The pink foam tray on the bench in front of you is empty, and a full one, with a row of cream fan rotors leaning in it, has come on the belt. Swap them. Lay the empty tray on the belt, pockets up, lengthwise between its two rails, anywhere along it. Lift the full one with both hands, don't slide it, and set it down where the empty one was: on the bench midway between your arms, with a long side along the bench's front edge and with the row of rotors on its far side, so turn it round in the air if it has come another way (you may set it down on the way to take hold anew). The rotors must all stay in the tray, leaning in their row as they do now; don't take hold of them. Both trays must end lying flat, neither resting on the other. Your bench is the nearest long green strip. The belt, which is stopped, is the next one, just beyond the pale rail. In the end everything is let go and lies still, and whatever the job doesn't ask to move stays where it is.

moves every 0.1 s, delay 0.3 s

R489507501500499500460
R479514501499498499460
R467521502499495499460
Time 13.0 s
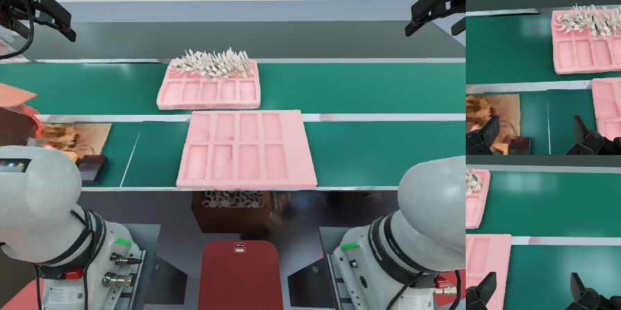C554 R597553364501587550600500499089e584509212 L401555366500587549600503496089e420508216

R458525503499492499468
R454527504498487498478
R453527504497483497487
R453527505495479496500
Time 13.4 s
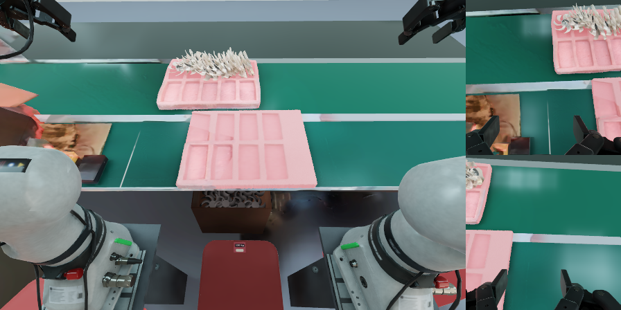C554 R591558364501588548600497503058e586508212 L401555366500587549600503496089e420508216

R453527505495475496500
R454527506494473495500
R455527506494473495500
R455527505493472495500
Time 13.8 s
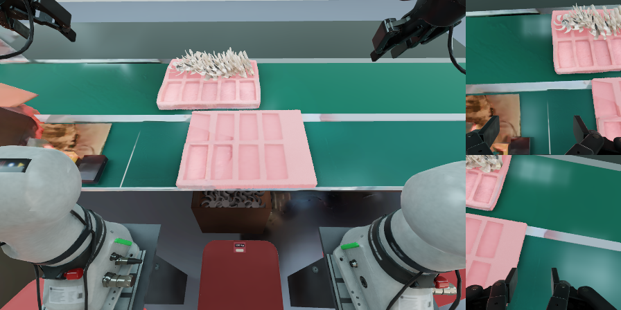C554 R578566364497590543598493521045e592505216 L401555366500587549600503496089e420508216

R455526506493472494500
R455525506493472494500
R455524508493472495500
R455523509493472495500
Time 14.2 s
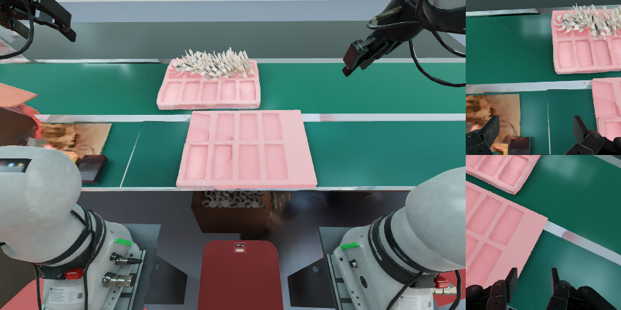C554 R567574364493593536590490543045e597499223 L401555366500587549600503496089e420508216

R455523509493472495500
R455524509492472495500
R454524509492472495500
R454525510492472495500
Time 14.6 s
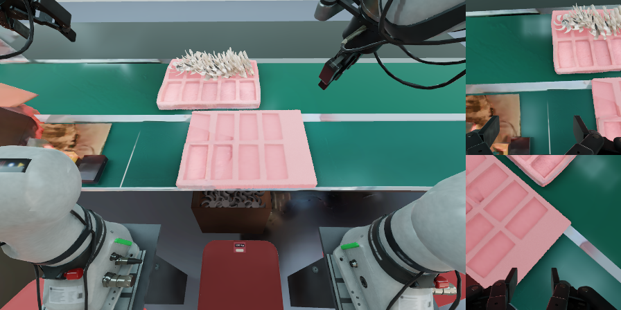C554 R553583364491596527572487568045e600490238 L401555366500587549600503496089e420508216

R454525510492473495500
R454526510492473495500
R455527510492473495500
R455528510492473495500
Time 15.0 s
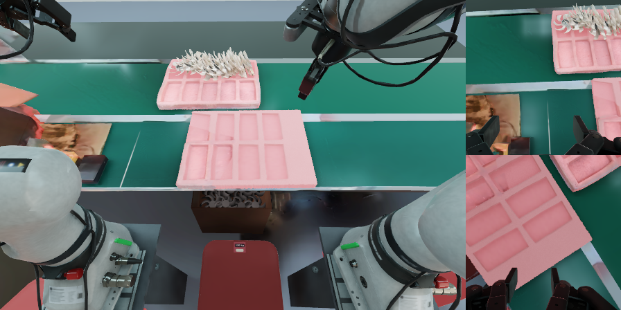C554 R541590364492598517550489586045e597483253 L401555366500587549600503496089e420508216

R456530510492473495500
R457531510493475496500
R458533510493477496500
R459534510495482497500
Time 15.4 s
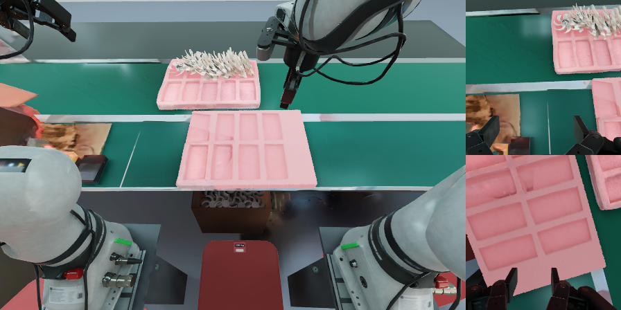C554 R531597364496600509528493596045e591480267 L401555366500587549600503496089e420508216

R461535510496485498500
R470526508497490500500
R474524507498494501500
R478521506499496501500
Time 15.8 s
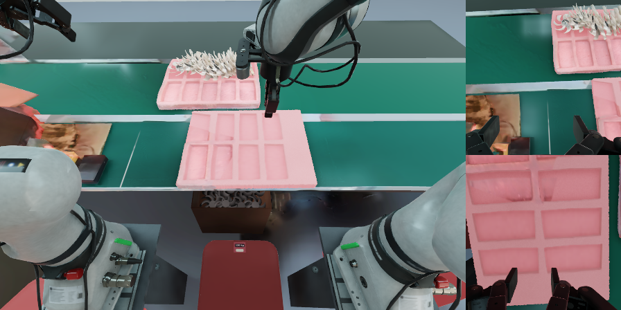C554 R521607365500600502508498600045e581479280 L401555366500587549600503496089e420508216

R480520505500497502500
R482516504500498502500
R485515503
R488512503
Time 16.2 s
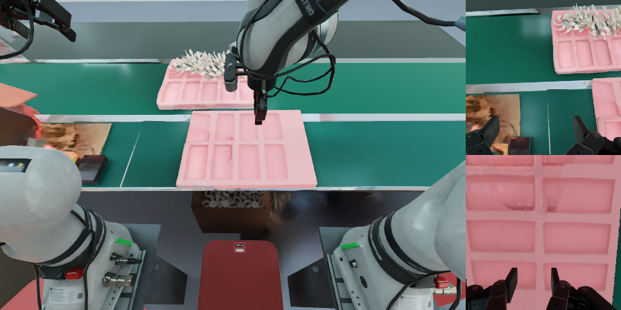C554 R515616366502600500502500600045e573481289 L401555366500587549600503496089e420508216

R489510503
R490509503
R490508502
R490508502
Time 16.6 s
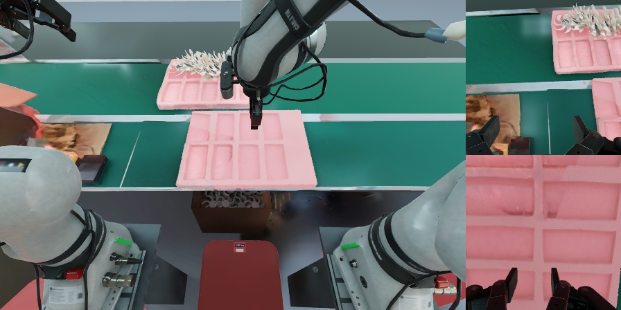C554 R513621367502600500501500600045e569482293 L401555366500587549600503496089e420508216

R490508502
R491505502
R491502502
R492500502
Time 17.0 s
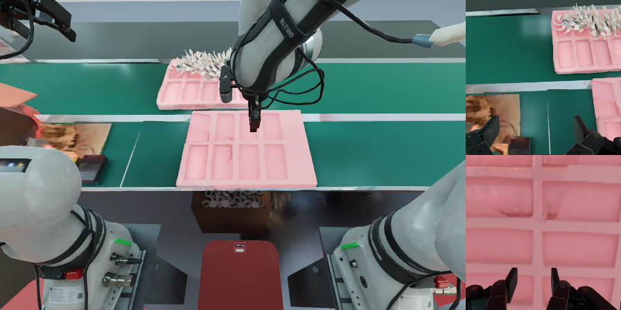C554 R512624367502600500501500600045e568483294 L401555366500587549600503496089e420508216

R492498502
R492498501
R492498501
R494498501
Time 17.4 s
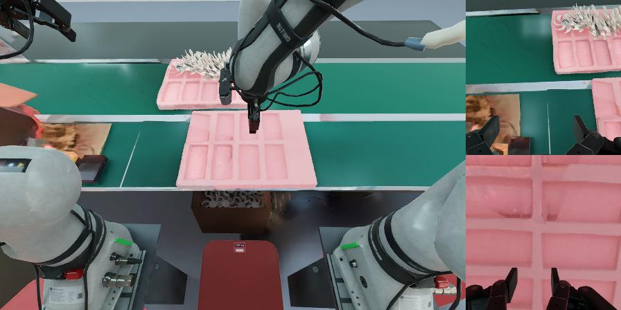C554 R512625367502600500501500600045e567483295 L401555366500587549600503496089e420508216

R496499501
hold
hold
hold
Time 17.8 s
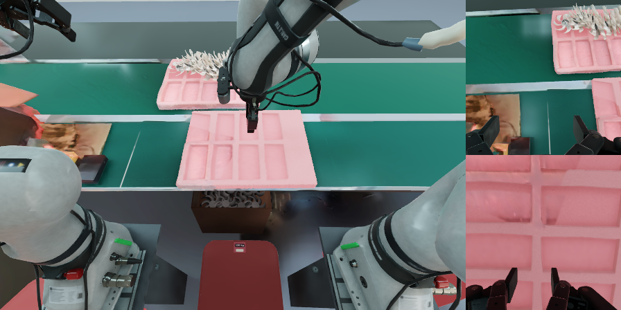C554 R510625367500600500501500600045e567483295 L401555366500587549600503496089e420508216

hold
hold
hold
R502511499
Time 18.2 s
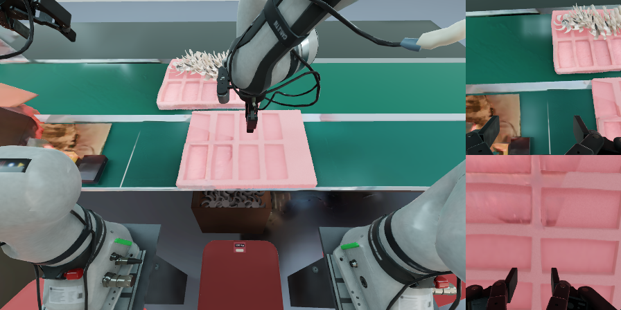C554 R510625367500600500500500600045e566484296 L401555366500587549600503496089e420508216

R502522499
R503535498
R504540497
R505534496
R504529496
R503523497
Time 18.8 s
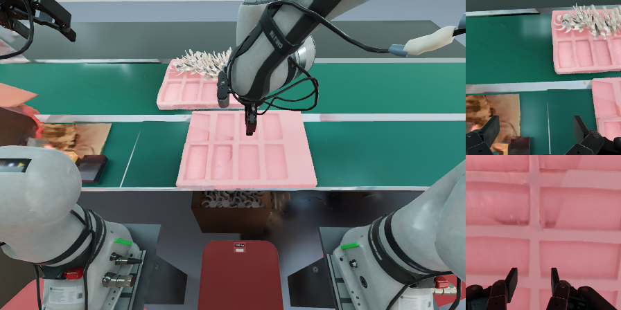C554 R510630368500600500500500600045e564485298 L401555366500587549600503496089e420508216

R502518497
R502514497
R501511498
R501509498
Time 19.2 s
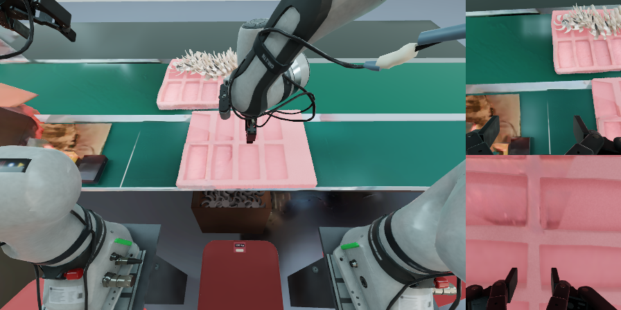C554 R510640367500600500500500600045e559488304 L401555366500587549600503496089e420508216

R501509498
R501509498
R501509498
R501509498
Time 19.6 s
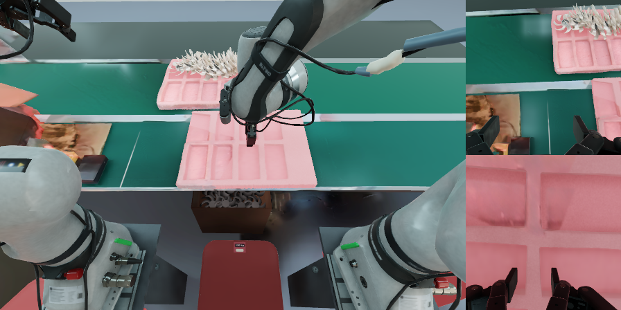C554 R511643367500600500500500600045e557490306 L401555366500587549600503496089e420508216

R501509499
R500507499
R500504499
hold
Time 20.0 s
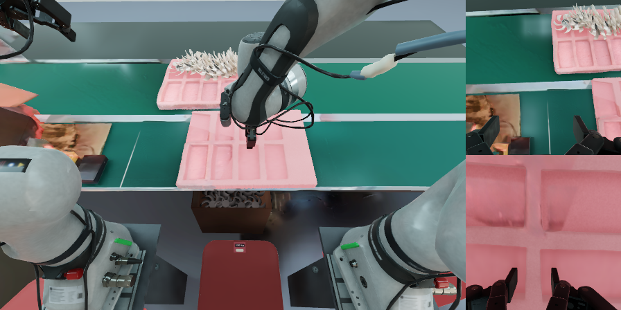C554 R511646367500600500500500600045e556491307 L401555366500587549600503496089e420508216

hold
hold
R500500500499499500460
R501500500499499500460
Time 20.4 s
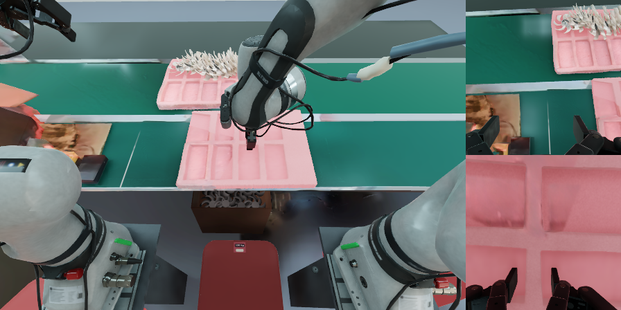C554 R511647367500600500500500600045e555491308 L401555366500587549600503496089e420508216

R501500500500500500460
R503501500499500500468
R504501499499500499478
R504502498499500499485
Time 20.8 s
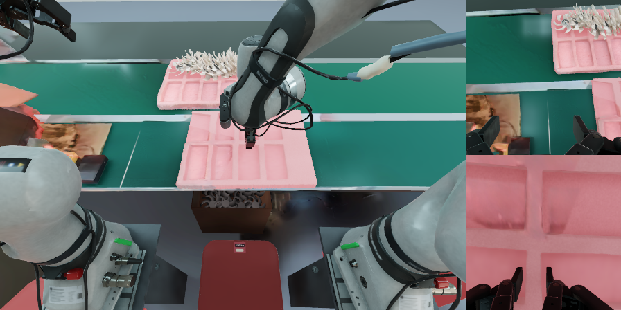C554 R510646367500600500499500600028e555491308 L401555366500587549600503496089e420508216

R504502498499500499487
R504502498499500499487
R504502498499500499487
R504502498
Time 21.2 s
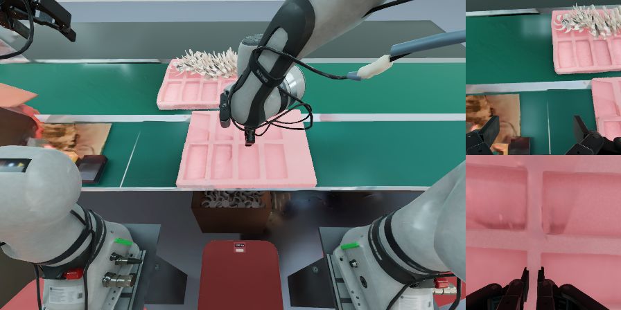C554 R510646367500600500500500600014e556491308 L401555366500587549600503496089e420508216

R504502498
R504502498
R504502498
R504502498
R504502498
R504502498
R504502498
R504492498
R504483498
R511471498
R517459498
R529460498
R540465497
R549475494
R553483492
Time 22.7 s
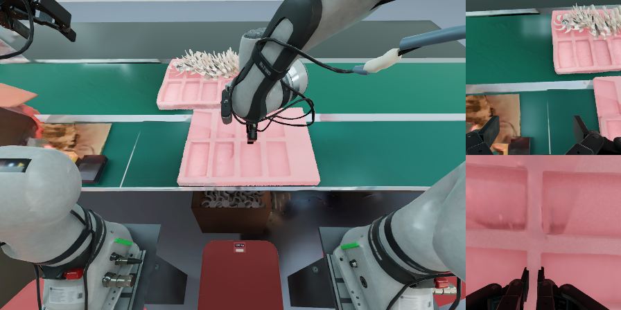C554 R512642368500600499500501600014e558489306 L401555366500587549600503496089e420508216

R553487491
R551488492
R550489493
R549489495503499501490
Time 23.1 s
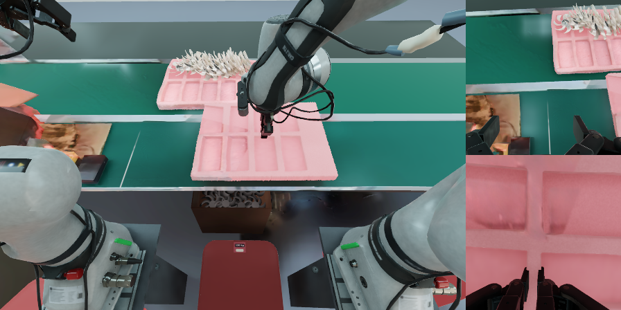C554 R525638369500600498500502600014e565486302 L401555366500587549600503496089e420508216

R548489496503499501490
R548489496504499501490
R547489497504499501490
R547489497504499501490
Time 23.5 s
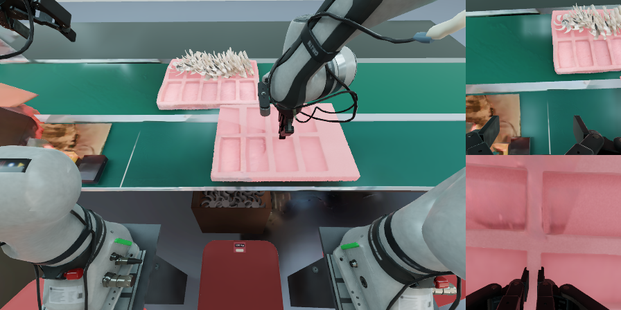C554 R542637368501600497501503600014e571483299 L401555366500587549600503496089e420508216

R547489498503499501490
R546489500503499501490
R546490503503499501490
R545490505504499501490
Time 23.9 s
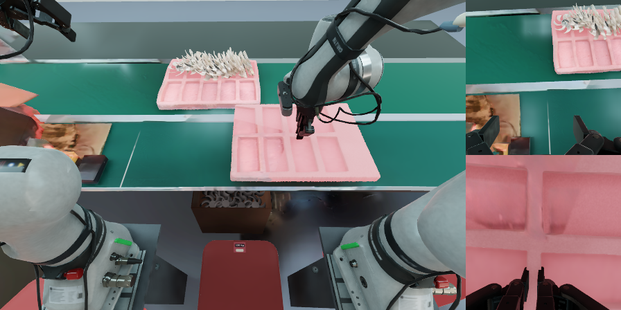C554 R557637367501600497501503600014e576482297 L401555366500587549600503496089e420508216

R544491509504498500490
R543491512504498500490
R541492516503498500490
R540492522503499500490
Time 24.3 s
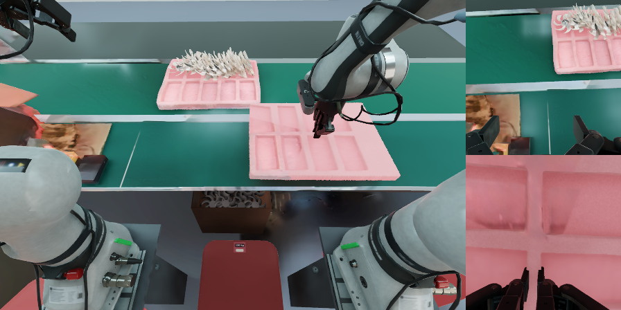C554 R571637369500600497501503600014e580482296 L401555366500587549600503496089e420508216

R538492529
R536494534
R531496539
R528498542
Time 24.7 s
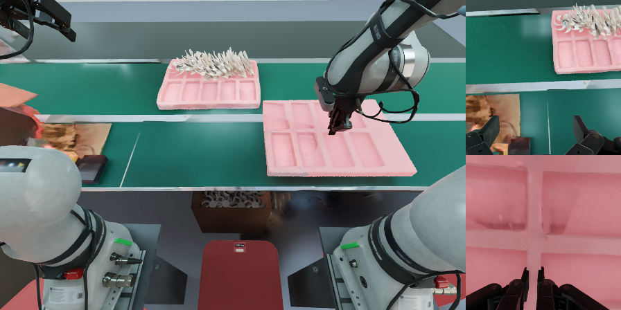C554 R584635373500600499500501600014e582482298 L401555366500587549600503496089e420508216

R523499545
R521499548
R516499550
R513499551
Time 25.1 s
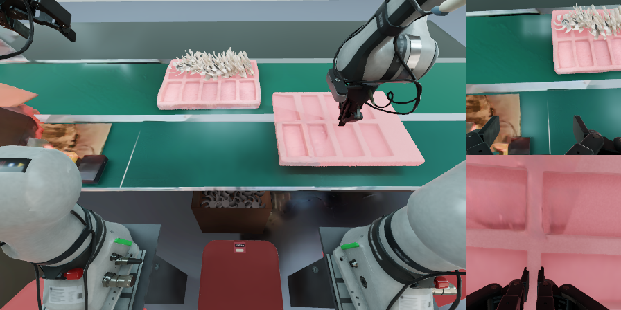C554 R593635382500600501501499600014e583484302 L401555366500587549600503496089e420508216

R508499553
R505499554
R502499554
R500499555
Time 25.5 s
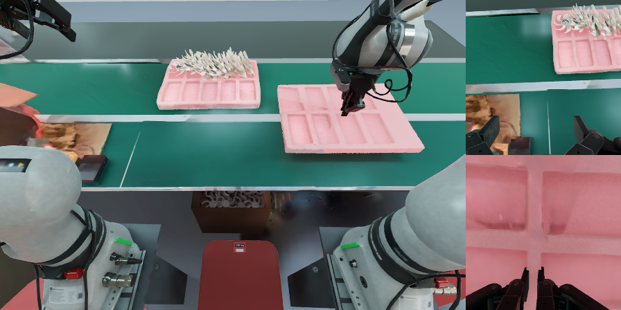C554 R599635395501600501500499600014e582488311 L401555366500587549600503496089e420508216

R498499555
R497499555
R497499555
R498499555
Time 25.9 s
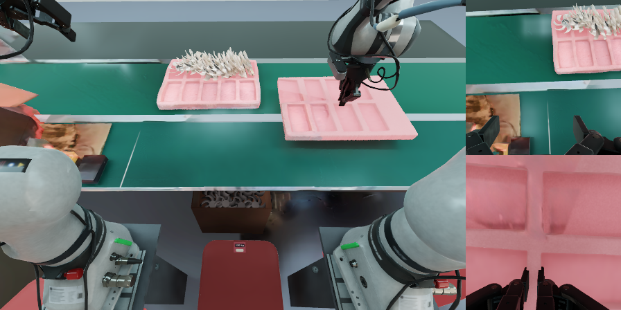C554 R600635411501600501500499600014e581494321 L401555366500587549600503496089e420508216

R498498556
R498498556
R497498556
R497498556
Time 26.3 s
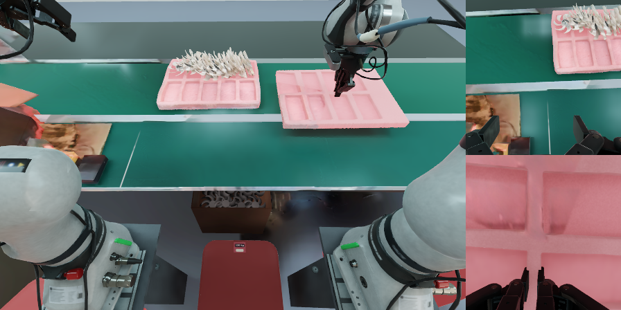C554 R600635425501600500500500600014e580500330 L401555366500587549600503496089e420508216

R496498557
R496498557
R496503557
R497507553
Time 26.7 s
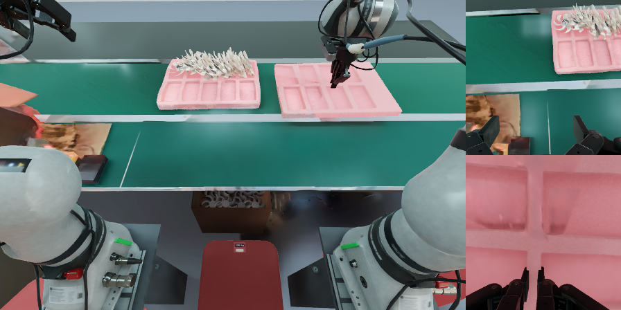C554 R600635437501600500499500600014e581507337 L401555366500587549600503496089e420508216

R497507542
R496512532500503500490
R495514524500503500490
R494511517500503500490
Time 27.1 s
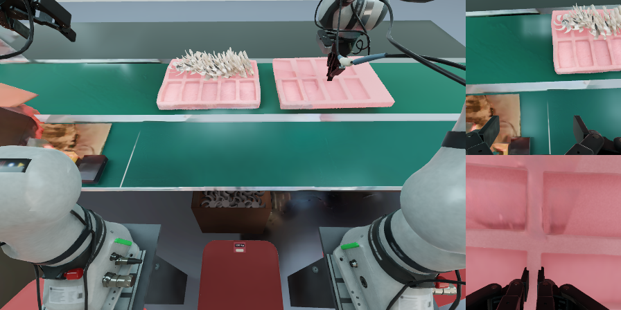C554 R601637452500600500497500600014e582519345 L401555366500587549600503496089e420508216

R494508512500503500490
R494505509500503500490
R495502507500504500490
R495501506500504500490
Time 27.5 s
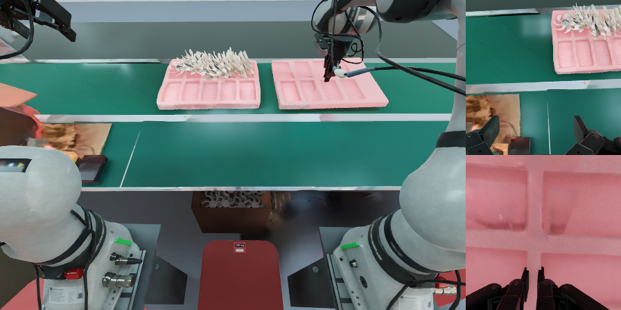C554 R601643457500600500497500600014e583526349 L401555366500587549600503496089e420508216

R495502506500504500490
R494503506500503501490
R494504505500503500490
R494505505500503500490
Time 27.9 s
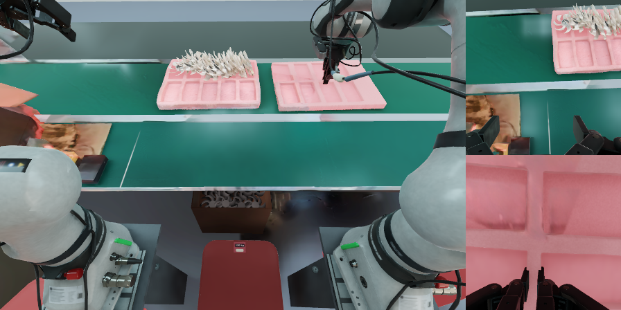C554 R601646457500600500497500600014e583528350 L401555366500587549600503496089e420508216

R494506504500503500490
R494506504500503500490
R494506504500503500490
R494505504500503500490
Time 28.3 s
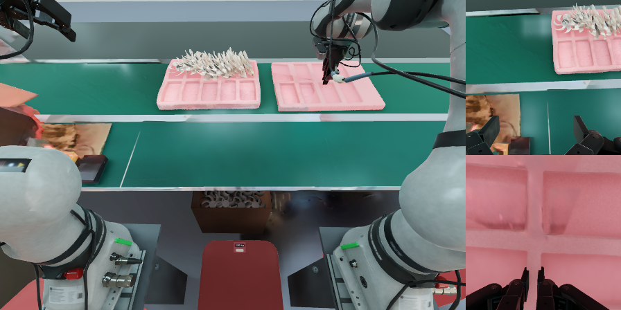C554 R601646457500600500498500600014e583529350 L401555366500587549600503496089e420508216

R494505504500503500490
R494505504
R494505504
R494505504
R494505504
R497503502500502500523 L501505511500500500460
R500500500500500500523 L502511521499500500460
R500500500500500500523 L503517533498500500462
R500500500500500500514 L505522542497500500472
R498497501500500500505 L507525548495500499481
R497494501 L509524551493500499490
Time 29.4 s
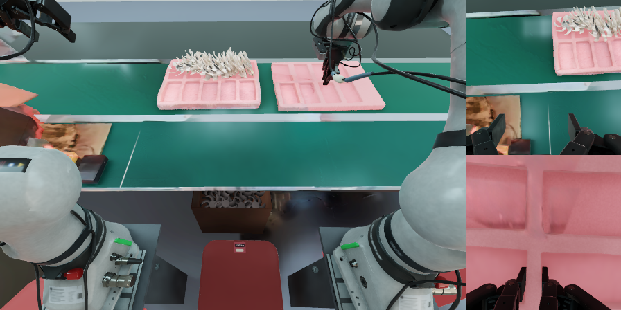C554 R601646457500600500498500600027e583529350 L401556368499587549600503497073e420506218

R497491501 L510522553491499498500
R497488501 L510520555491499498500
R495474502 L510520556491499498500
R494461502 L510521557491499498500
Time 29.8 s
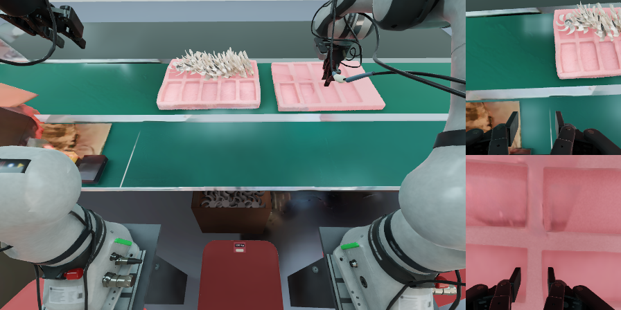C554 R602647457500600500498500600037e584529350 L401563378498589546600504496049e419495229

R487450504 L510521557490499498500
R481444506499501500500 L510521557490499498500
R472449509500507501500 L510521557491499498500
R465456512500513503500 L510522556491498498500
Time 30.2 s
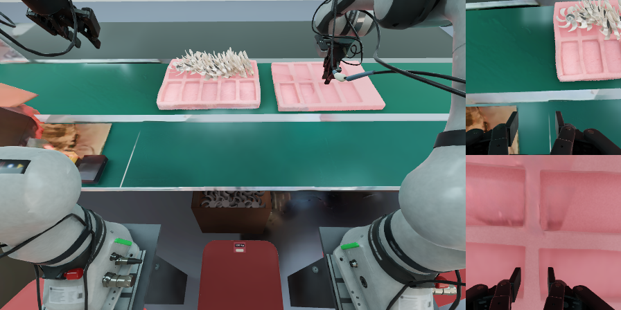C554 R601641458499600500498500600037e584527349 L402570391498593538600504496049e416484251

R462468514500520505500 L509523555491498498500
R461477514501524507500 L509523554490498499500
R464483515501527508500 L508522553490499499500
R466486515501528508500 L507522552489499499500
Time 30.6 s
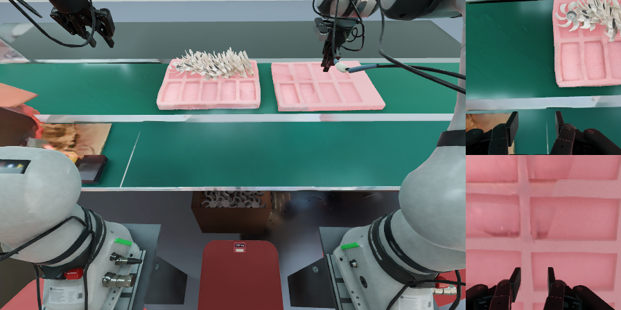C554 R595630462496600501503499600037e583524348 L403575403499595531600502497049e415480268

R466488516501529508500 L507522552489499500500
R466488517501529508500 L506522551490499500500
R465489519502529508500 L507523551490499501500
R466489520503529508500 L508524550490499501500
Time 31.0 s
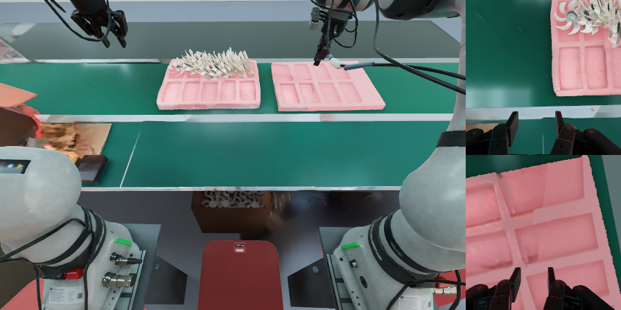C554 R585626466486599505530499595037e582524348 L405583417501597523600500497049e413480289

R466490521503529508500 L509524550489498501500
R467490520503530508500 L509524550489498501500
R467490520503530508500 L510525550490499501500
R467490519503530508500 L511526549490499501500
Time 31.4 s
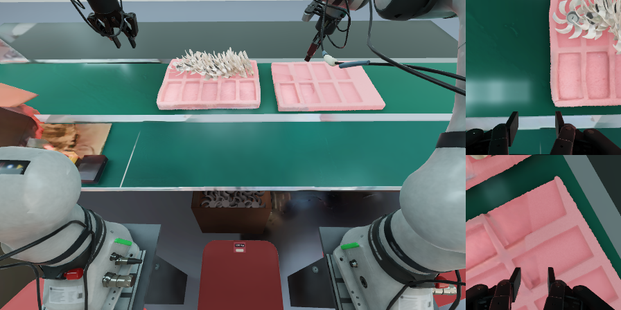C554 R577623470480597510552502586037e581524348 L407589428501599516600500497049e412484304

R467490517503529509500 L515529545491499501500
R467490515503529509500 L518531542492499502500
R467490514502529509500 L518535535494499502500
R467490513502529509500 L517538530495499502500
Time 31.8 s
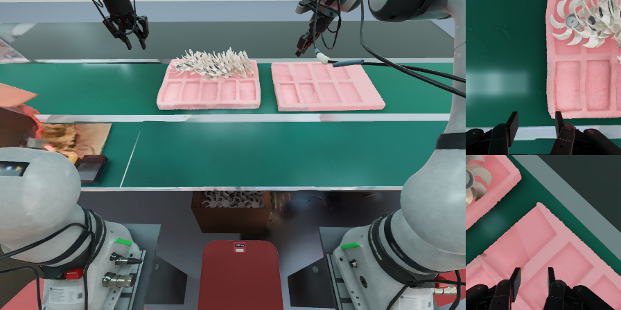C554 R569621476474595519573506569037e578525348 L410596439501600507600499498049e411491320

R467489513502529509500 L513541523496499502500
R467489512502529508500 L509542518497499502500
R468489512502529508500 L505541515
R469489512502530508500 L503539514
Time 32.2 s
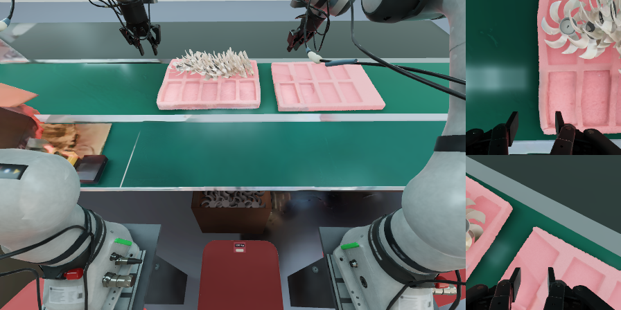C554 R559619482471591530589514544037e575525348 L416609448501600501600499498049e412501333

R466490514502529508500 L501526513
R464490515502528508500 L500514511
R472493511502520505500 L500504511
R473494512502515503500 L500498510
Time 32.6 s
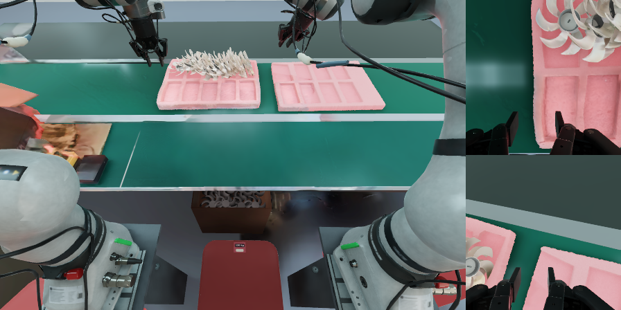C554 R551617486472588538595521523037e570525347 L417620449501600498600499499049e412506339

R475495514501510502500 L500497509
R475494516501508502500 L500499508
R477494515502507501500 L500500506
R479498513501505500500 L500502505
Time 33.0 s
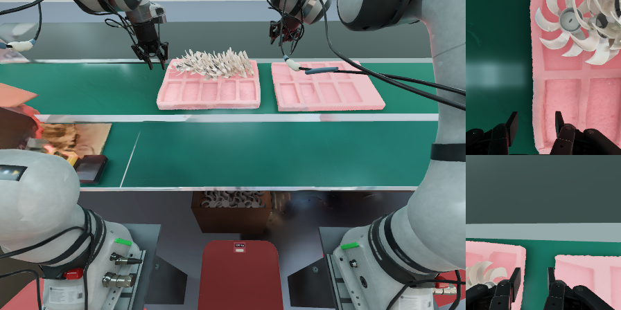C554 R543616489474586544596526506037e565526347 L417622450501600499600499499049e412508340

R482500511501504499500 L500502503
R484501509501503499500 L499502501
R485501508
R486501507
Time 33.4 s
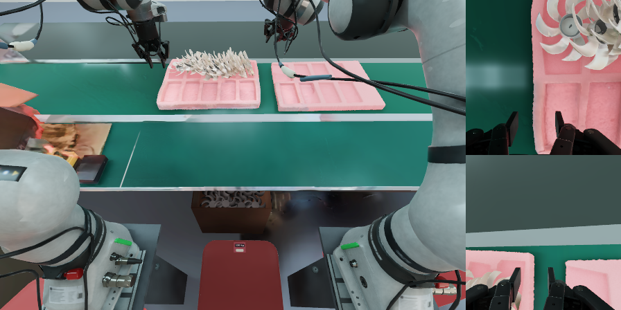C554 R538616492474585546596529501037e563530348 L418621451500600500600500499049e413508341

R486500507 L499498499
R486500507 L499498499
R488498505
R490497504
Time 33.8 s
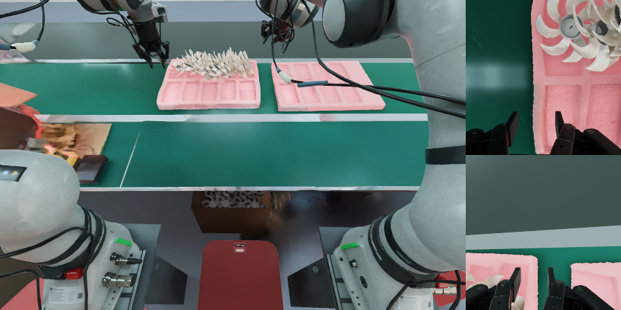C554 R535618493474585546596529501037e562533349 L417622452500600500600500499049e413509341

R492496503500502497500 L500499498
R493495502500502497500 L500499498
R493495501 L500499498
R493495501 L500499498
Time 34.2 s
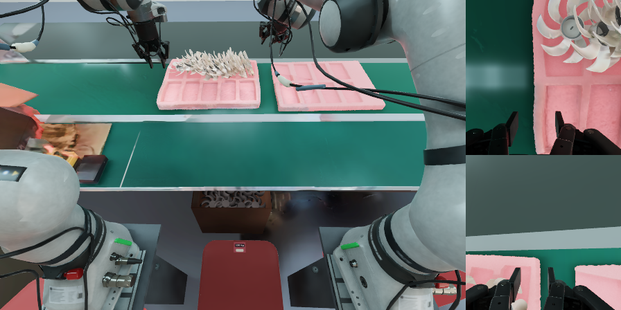C554 R533619494473584547596530501037e562535349 L417622452500600500600500499049e413509341

R493496500 L500499498
R496498500 L500499498
L500499498
R502501499 L500499498
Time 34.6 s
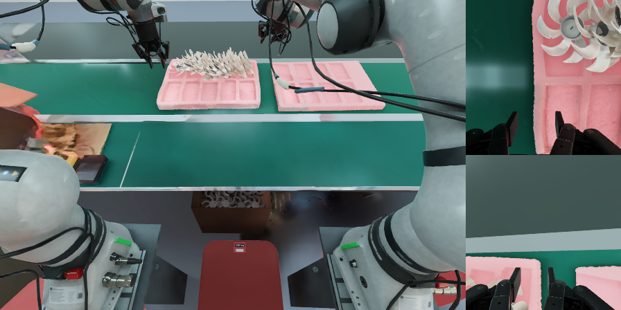C554 R532618495476585547596528500037e561536349 L417622452500600500600500499049e413509341

R502501499 L500499498
L500499498
L500499498
L500499498
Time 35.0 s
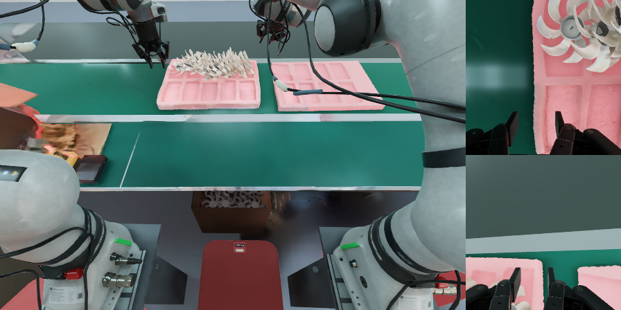C554 R532618495477585547596527499037e560536349 L417622452500600500600500499049e413509341

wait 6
R497510500 L500510499
R494521500 L500519500
R490533501 L500530500
R489541503 L500538504
R488543506 L501544507
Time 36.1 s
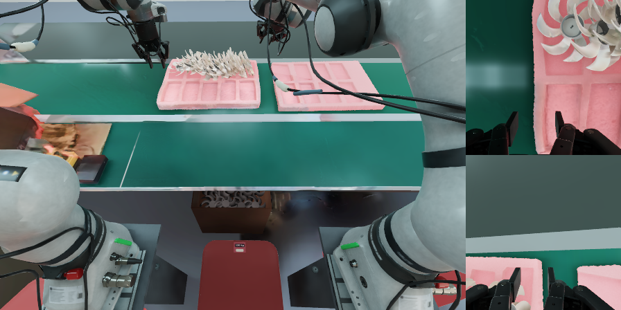C554 R531619494477585547596527499037e560537349 L417622451499600499600501499049e413509341

R489540508503501501500 L501544509
R492529510504501501500 L501535510
R493523510504501501500 L501529510
R494518510504501501500 L501524510
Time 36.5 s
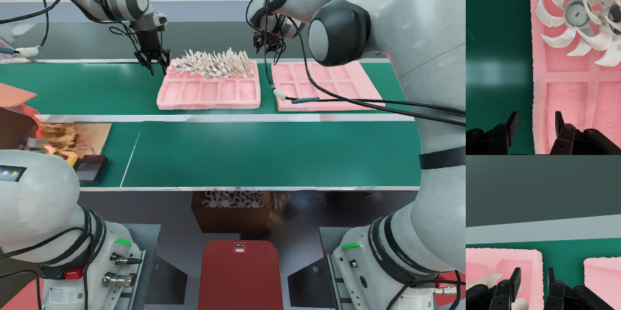C554 R528630492476587544596527499037e559542351 L417630449499600497600501499049e413511343

R495513510504501500500 L500519511
R496511509504501500500 L500517511
R496509509504501500500 L500516511
R497508508503501500500 L501516511
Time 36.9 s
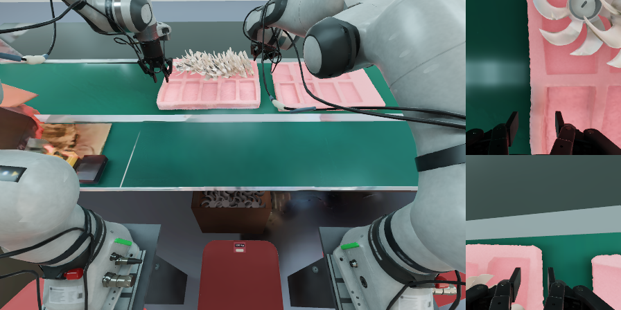C554 R526639492476587544596527500037e558549352 L417638449500600497600500499049e413515345

R497508508503502500500 L501517511
R497508507503502500500 L501517511
R497509507503501500500 L501518511
R497509507503501500500 L500517511
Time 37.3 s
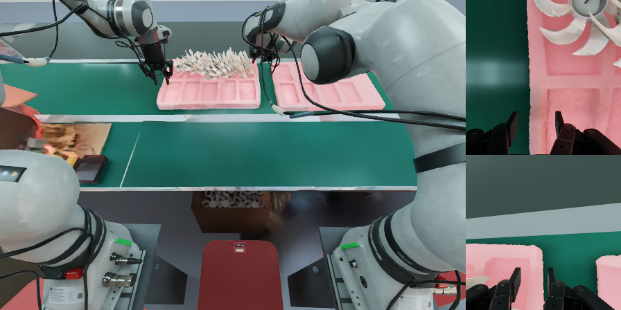C554 R525642493476586544596527500037e558553352 L417641449500600497600500499049e413516346

R497509506503501500500 L500517511
R498506506503501500500 L500514511
R499503506503501500500 L500512512
R500501506503501500500 L501509512
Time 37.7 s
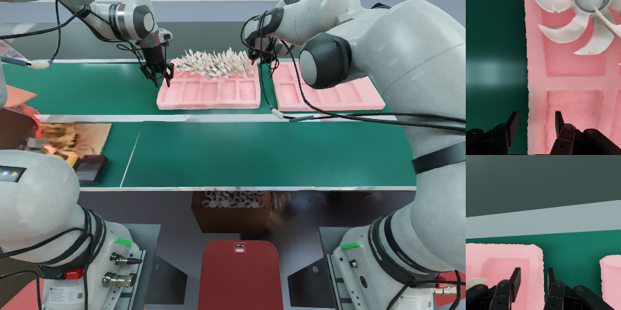C554 R524645493476586544596527499037e558555352 L417644449500600497600500499049e413517347

R500500506503501500500 L501508512
R501500506503501500500 L501507512
R500500505503501500500 L501507512
R500501503 L500507510
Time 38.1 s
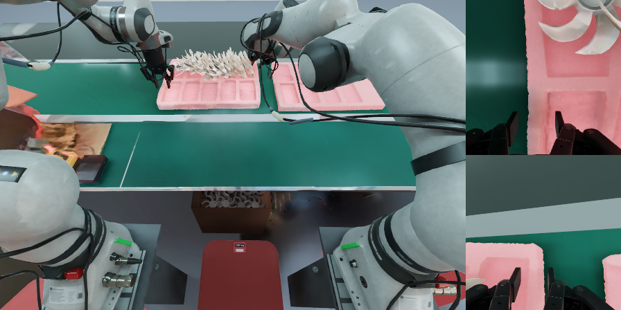C554 R523645493476586544596527499037e558557352 L417645449500600497600500499049e413518347

L500506508
L499504506
L499502504
L500502503
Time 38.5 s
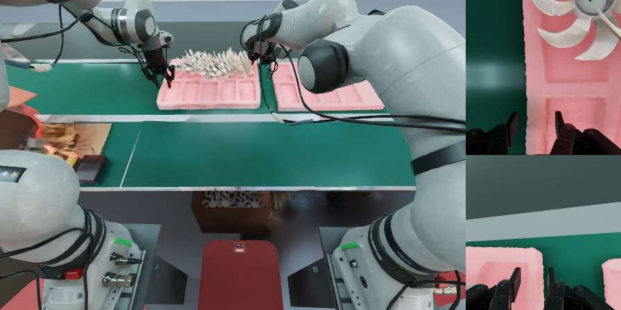C554 R524646495476585547596527499037e558558353 L417646450500600499600500499049e413519348

L500502502
L500502501
L500502500
L500502500
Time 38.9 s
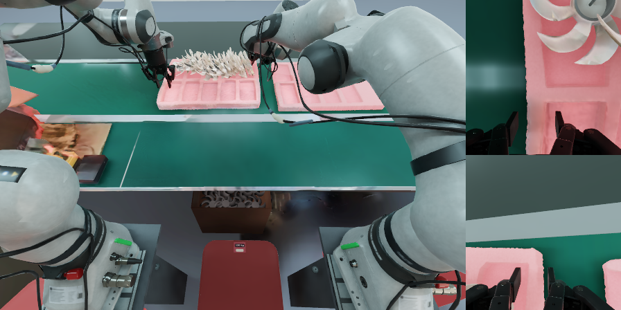C554 R524646495476585547596527499037e558558353 L417646451500600500600500499049e413519348

R500500500500500500464 L500502500500500500460
R500500500500500500464 L500502500500500500460
R500500500500500500466 L499502500500500500460
R500500500500500500476 L497503499499499499462
R500500500500500500483 L501504497499499499472
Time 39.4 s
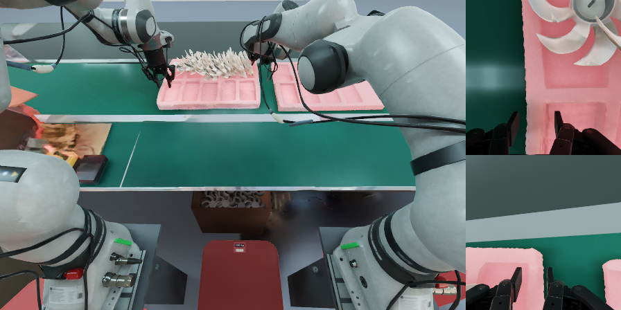C554 R524646495476585547596527499029e558558353 L418646452500600500600500499042e413520348

R500500500500500500483 L502504497499500499475
R500500500500500500483 L502504497499500499475
L502504497499500499475
L502504497
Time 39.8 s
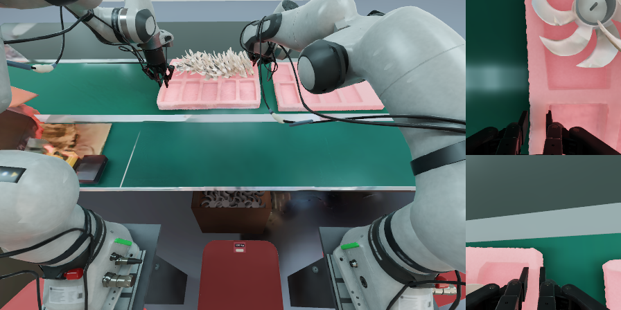C554 R524645495476585547596527499017e558557352 L417645452499600500600501499025e413519348

L502504497
L502504497
L502504497
L502504497
L502504497
L502504497
L502504497
R500493500 L502498497
R500486500 L502491497
R500473499 L502478496
R500461498 L502466496
R501456489 L503460487
R501454480 L503457476
R500462464 L503464460
R499471451 L503473445
R499478442 L503479435498498499490
R501481437 L504483430
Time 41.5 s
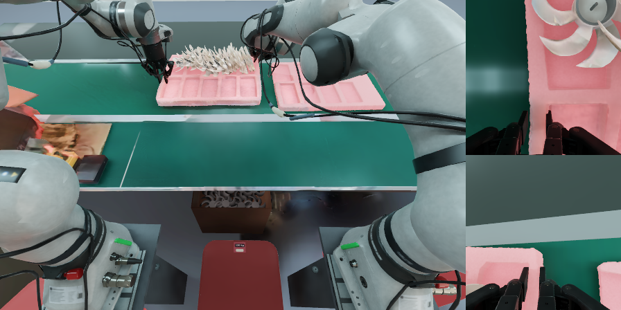C554 R525639494477585548596527499017e558551352 L417640453499600501600501498025e413517347

R502480434 L505483429
R503479433 L506482428
R505478433 L507481429
R506477434 L509481429
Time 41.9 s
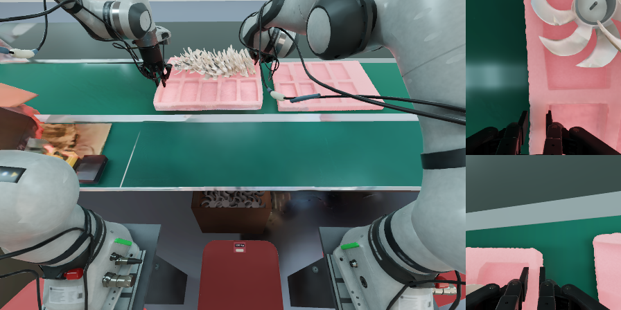C554 R525639482477585548596527498017e557535347 L417639439499600500600501498025e413507340

R508477435 L510481430
R509477436 L512481430
R510477437 L513481431
R510477438 L513481432
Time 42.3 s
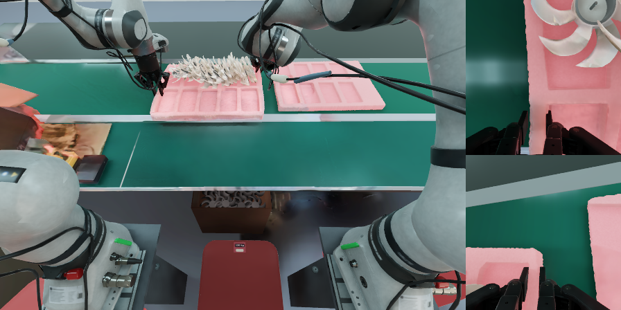C554 R525639468477585547596527498017e557524343 L418639426499600499600501498025e414500333

R511477439 L514482433
R511477440 L514482433
R513478441 L515483434
R513478441 L516483434501498499490
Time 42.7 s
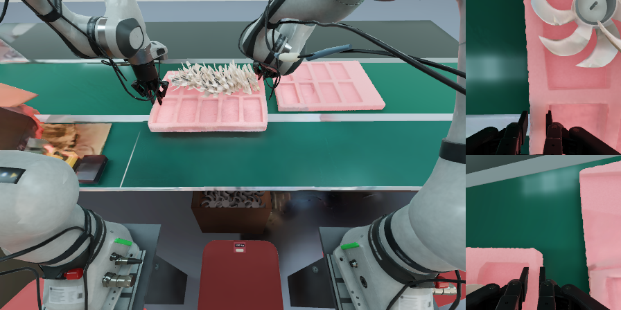C554 R527638453477585547596527498017e562514339 L420638412499600499600501498025e414494325

R515478442500498500490 L518484435501498499490
R516479443 L519484435501497498490
R517479445 L520485436502497498490
R518480445 L521486437502497499490
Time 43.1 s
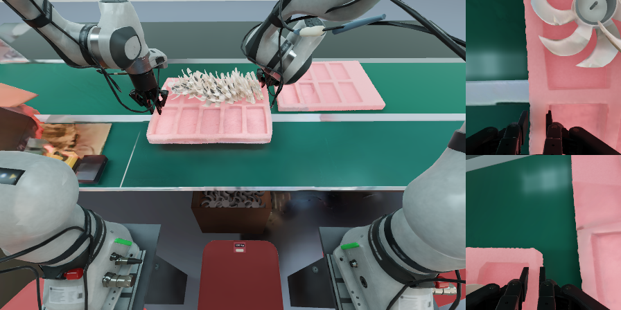C554 R530638439477585547596528498017e570507335 L423637397499600498600501497025e415488316

R520482446 L523486438502497499490
R521483447 L524487439502497499490
R523484449 L526488441502497499490
R525485451 L528488442502497499490
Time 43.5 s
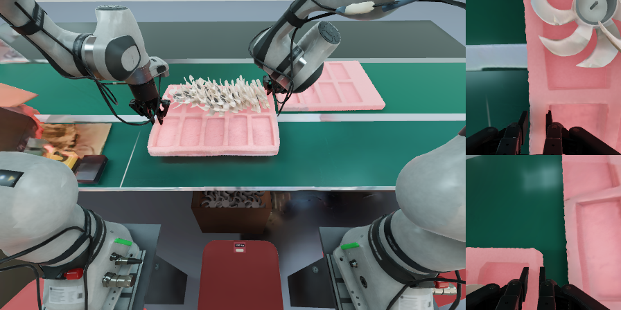C554 R535637425476585547596528498017e581503332 L428637383499600498600501497025e416484307

R528486454 L531489446502498500490
R531487456 L533489449502498500490
R533489463 L535491456502498500490
R534491468 L536493462502498500490
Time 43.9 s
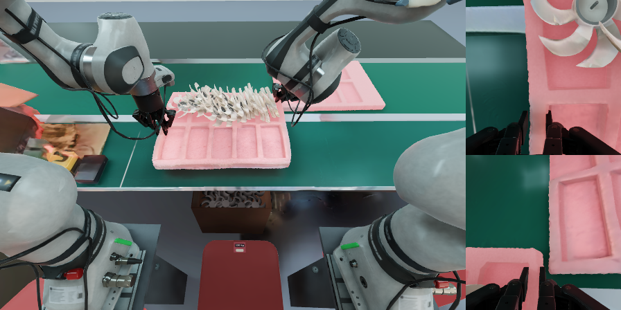C554 R543635411475585546596528499017e595500328 L436636368500600498600500498025e418481297

R526499477 L527501472502498500490
R517505484 L519507479502498500490
R507509490 L508511485502498499490
R500511495 L502513489
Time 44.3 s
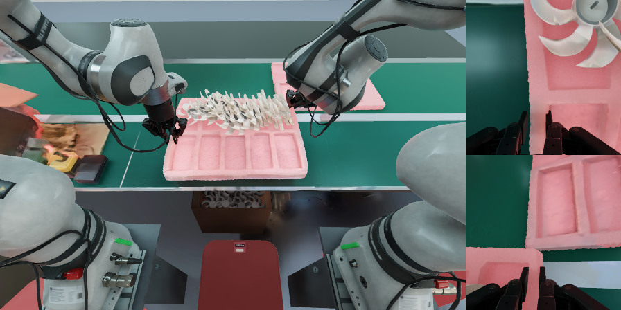C554 R553635403475585546596528499017e604498324 L446636360500600498600500498025e420480293

R497510497 L499511492
R497509498 L498509493
R496506499 L498505494
R496504500 L497503495502498501490
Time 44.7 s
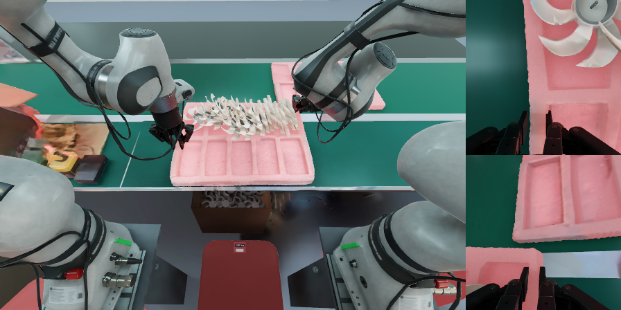C554 R557638400476585546596528499017e608500323 L450640357500600498600500498025e422481295

R495503501 L496501496502498501490
R494502502 L496501496502498501490
R494502502 L496501496
R494502503 L496502496
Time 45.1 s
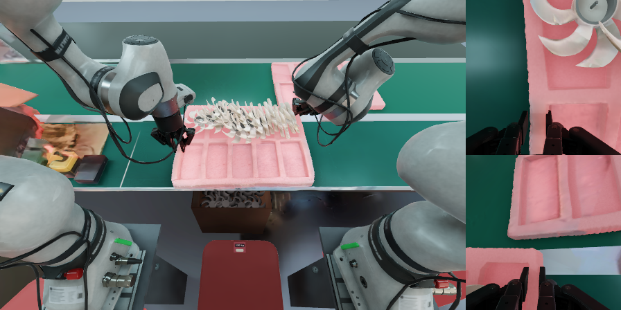C554 R557640399476585546596528499017e610502325 L450642357500600498600500498025e422482298

R494504503e490501506 L496503496
R494505503e490502507 L496504496
R494506502 L496505496
R494506502 L496506497
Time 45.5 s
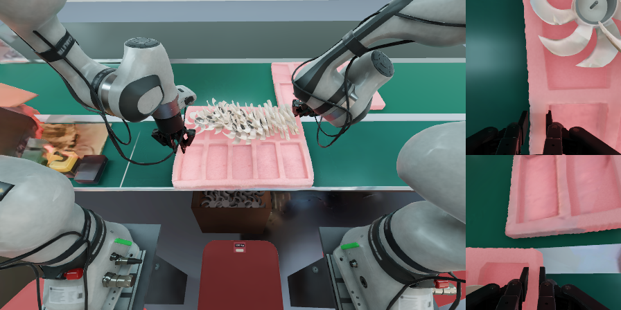C554 R557642399476585546596528499017e610503327 L451643357500600499600500498025e422483300

R494506503 L496506497
R494507503 L496507497
R494504503 L496506497
R494503503 L496506497
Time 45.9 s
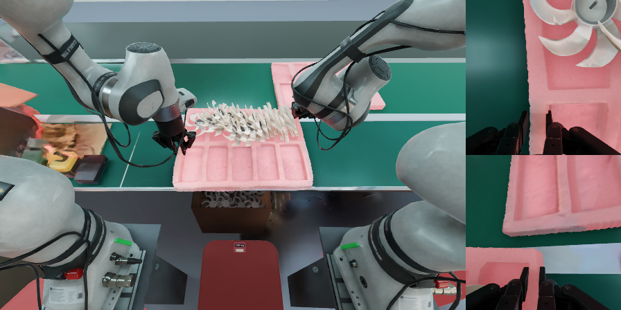C554 R557645399476586546596528499017e610505328 L451645357500600499600500498025e423483302

R494503503 L496505497
R494503503e491500504 L496505497
R494503503e491500504 L496505497
R494503503 L496505497
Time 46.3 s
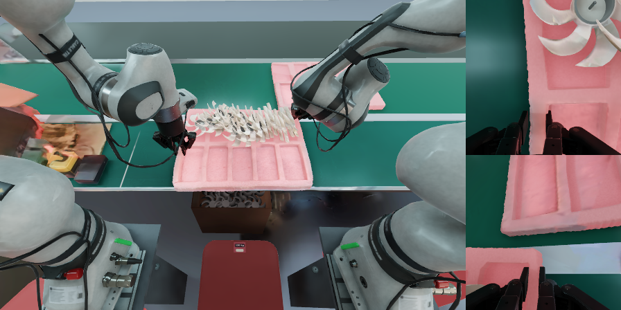C554 R557645399476585546596527499017e610506329 L451645357499600499600501498025e423483303

R494503503 L496505497
R494503503 L496505497
R494502503 L496505497
R497501502500499500520 L498503498500499500524
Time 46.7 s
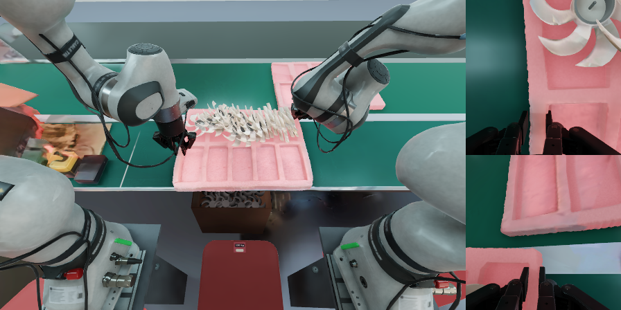C554 R557645399476585547596528499017e610506329 L451646357499600499600501497025e423483303

R500500500500500500520 L500500499500500500524
R500500500500500500520 L500500499500500500524
R502501499499501500511 L500500498500500500517
R505500498 L498496494499500500508
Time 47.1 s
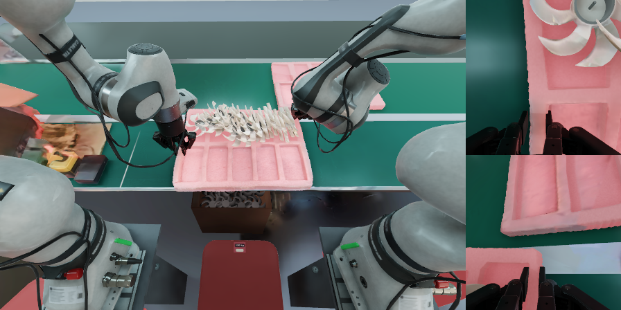C554 R557645400476585547596528500025e610506330 L450645357499600500600501498032e423483303

R506497498 L497490492
R507495498 L496475491
R507492498 L495461490
R508493497 L493463489
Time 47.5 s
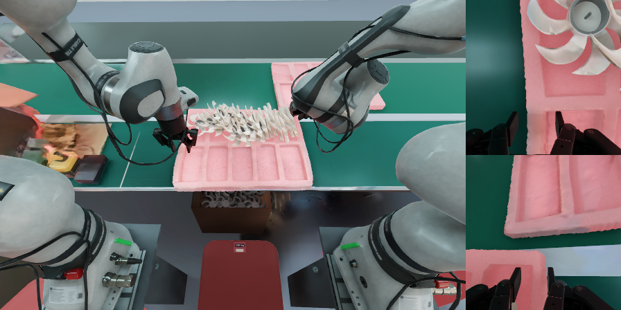C554 R556645400475584548596529499037e610506329 L452645359500600500600500498049e423483303

R512480496 L491450488
R515468494e483460459 L489441485
R522452492498499498500e479446438 L484432484
R529443487497499496500 L480426483
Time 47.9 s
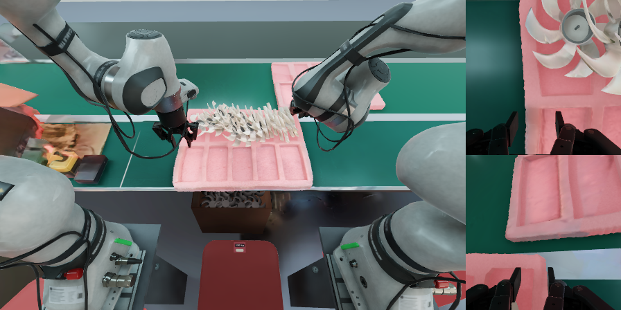C554 R556642401475583549596529499037e610503326 L453637361501600500600499498049e422481294

R537440482496500494500 L476432483
R543444478495501493500 L473441482
R541463476494501492500e476463425 L479463481
R535478478494502492500e479475444 L486481481
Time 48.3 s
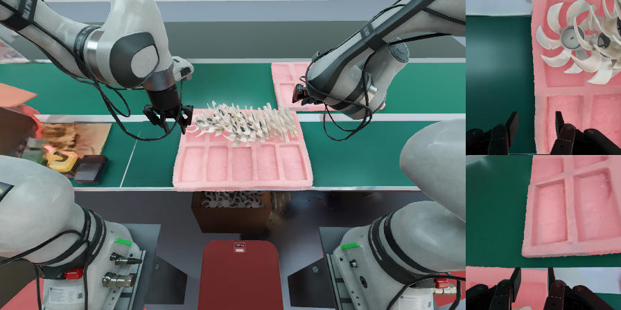C554 R558624405470580551594534502037e610494313 L449619361499600500600501498049e418479276

R528489481494502493500e481483460 L492495481
R522498484494502495500 L494502481
R516503487495501496500 L494504481
R512503491496501497500 L495503484
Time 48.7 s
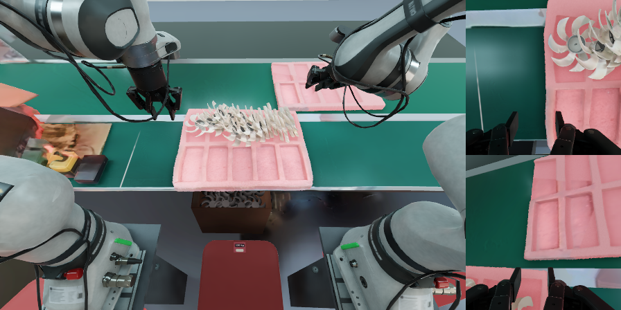C554 R565612403472581551595532502037e609486295 L446608361499600502600501498049e415480263

R510501493496501497500 L496500489
R509501494496501497500 L497498494
R508503494497501498500 L499498498
R507506495497501498500
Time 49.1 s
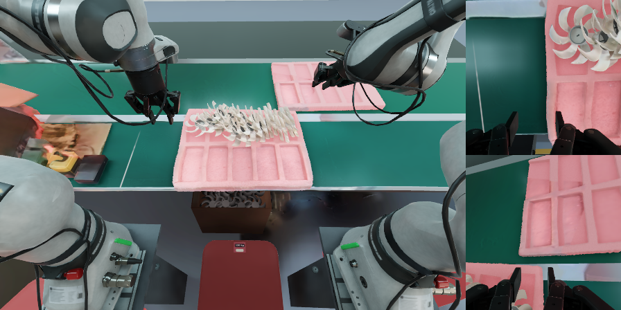C554 R569609401474583550595530501037e608484289 L445610358499600499600501498049e415480262

R506508495497501498500e491497501
R505508495497501498500
R505508495497501498500
R506507496498500498500
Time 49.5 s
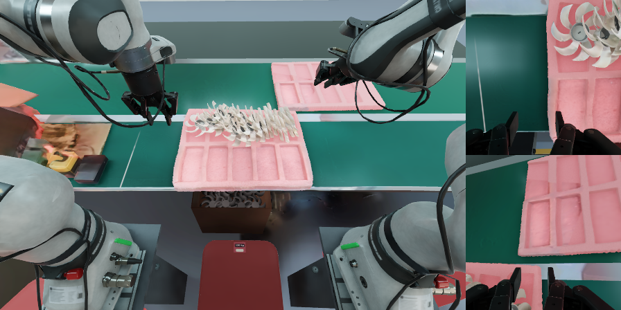C554 R569608401475583549596529500037e607483287 L444609356500600500600500498049e414481259

R505505498
R504503499
hold
hold
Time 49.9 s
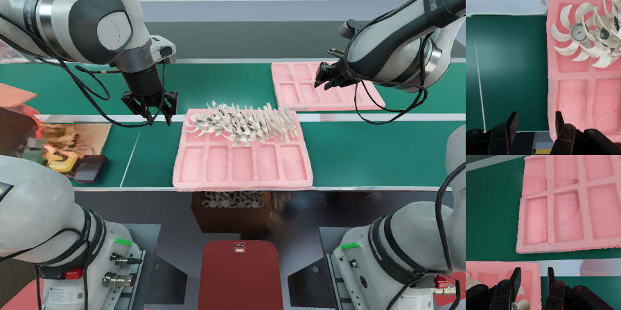C554 R570610399476585548596528499037e606483287 L444609356500600500600500498049e414481259

hold
L501500502
L501499502
L501499503
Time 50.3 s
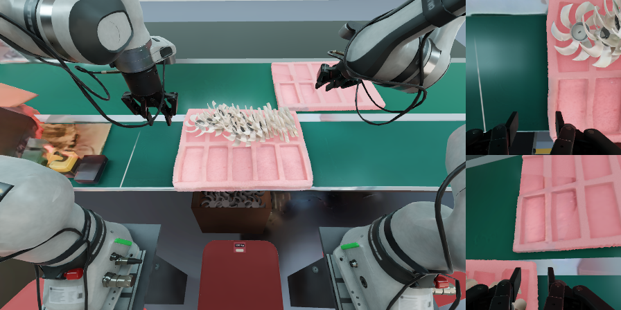C554 R571610399476585547596527499037e606483287 L444609356500600499600500498049e414481259

L501499502
L501499502
hold
hold
hold
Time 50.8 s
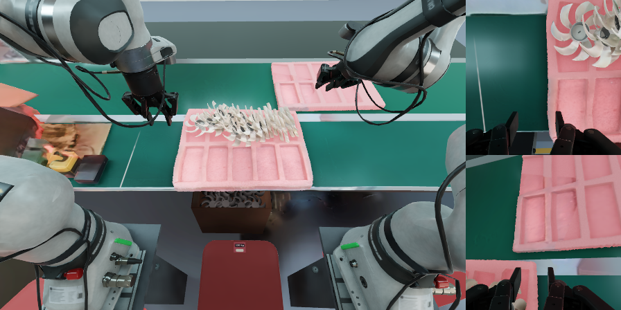C554 R571610399476585547596527499037e606483287 L444609356500600499600500498049e414481260

hold
hold
hold
hold
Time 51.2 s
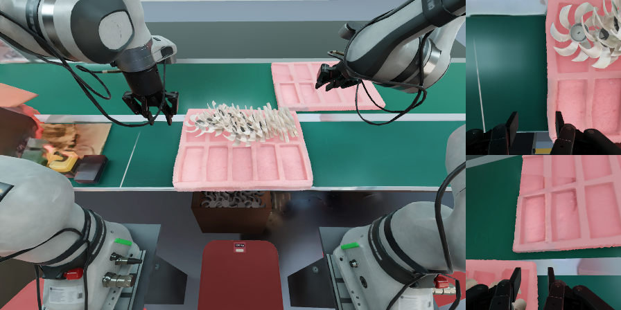C554 R571610399476585547596527499037e606483287 L444609357500600499600500498049e414481260

hold
hold
hold
hold
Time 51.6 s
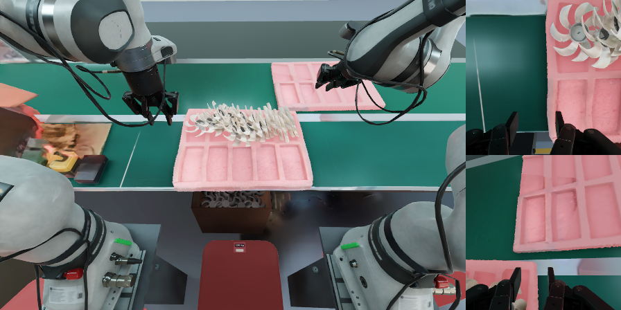C554 R571610399476585548596528499037e606483287 L444609357500600499600500498049e414481260

hold
hold
hold
hold
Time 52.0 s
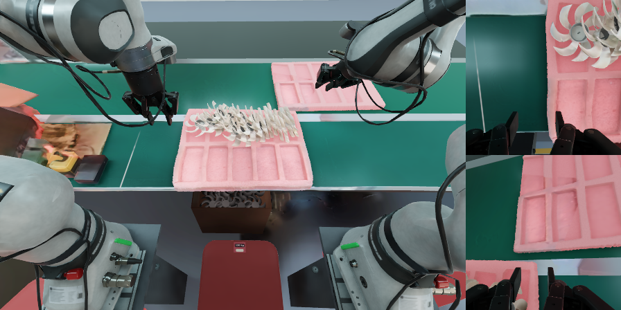C554 R571610399476585548596528499037e606483287 L444609357500600499600500498049e414481260

done
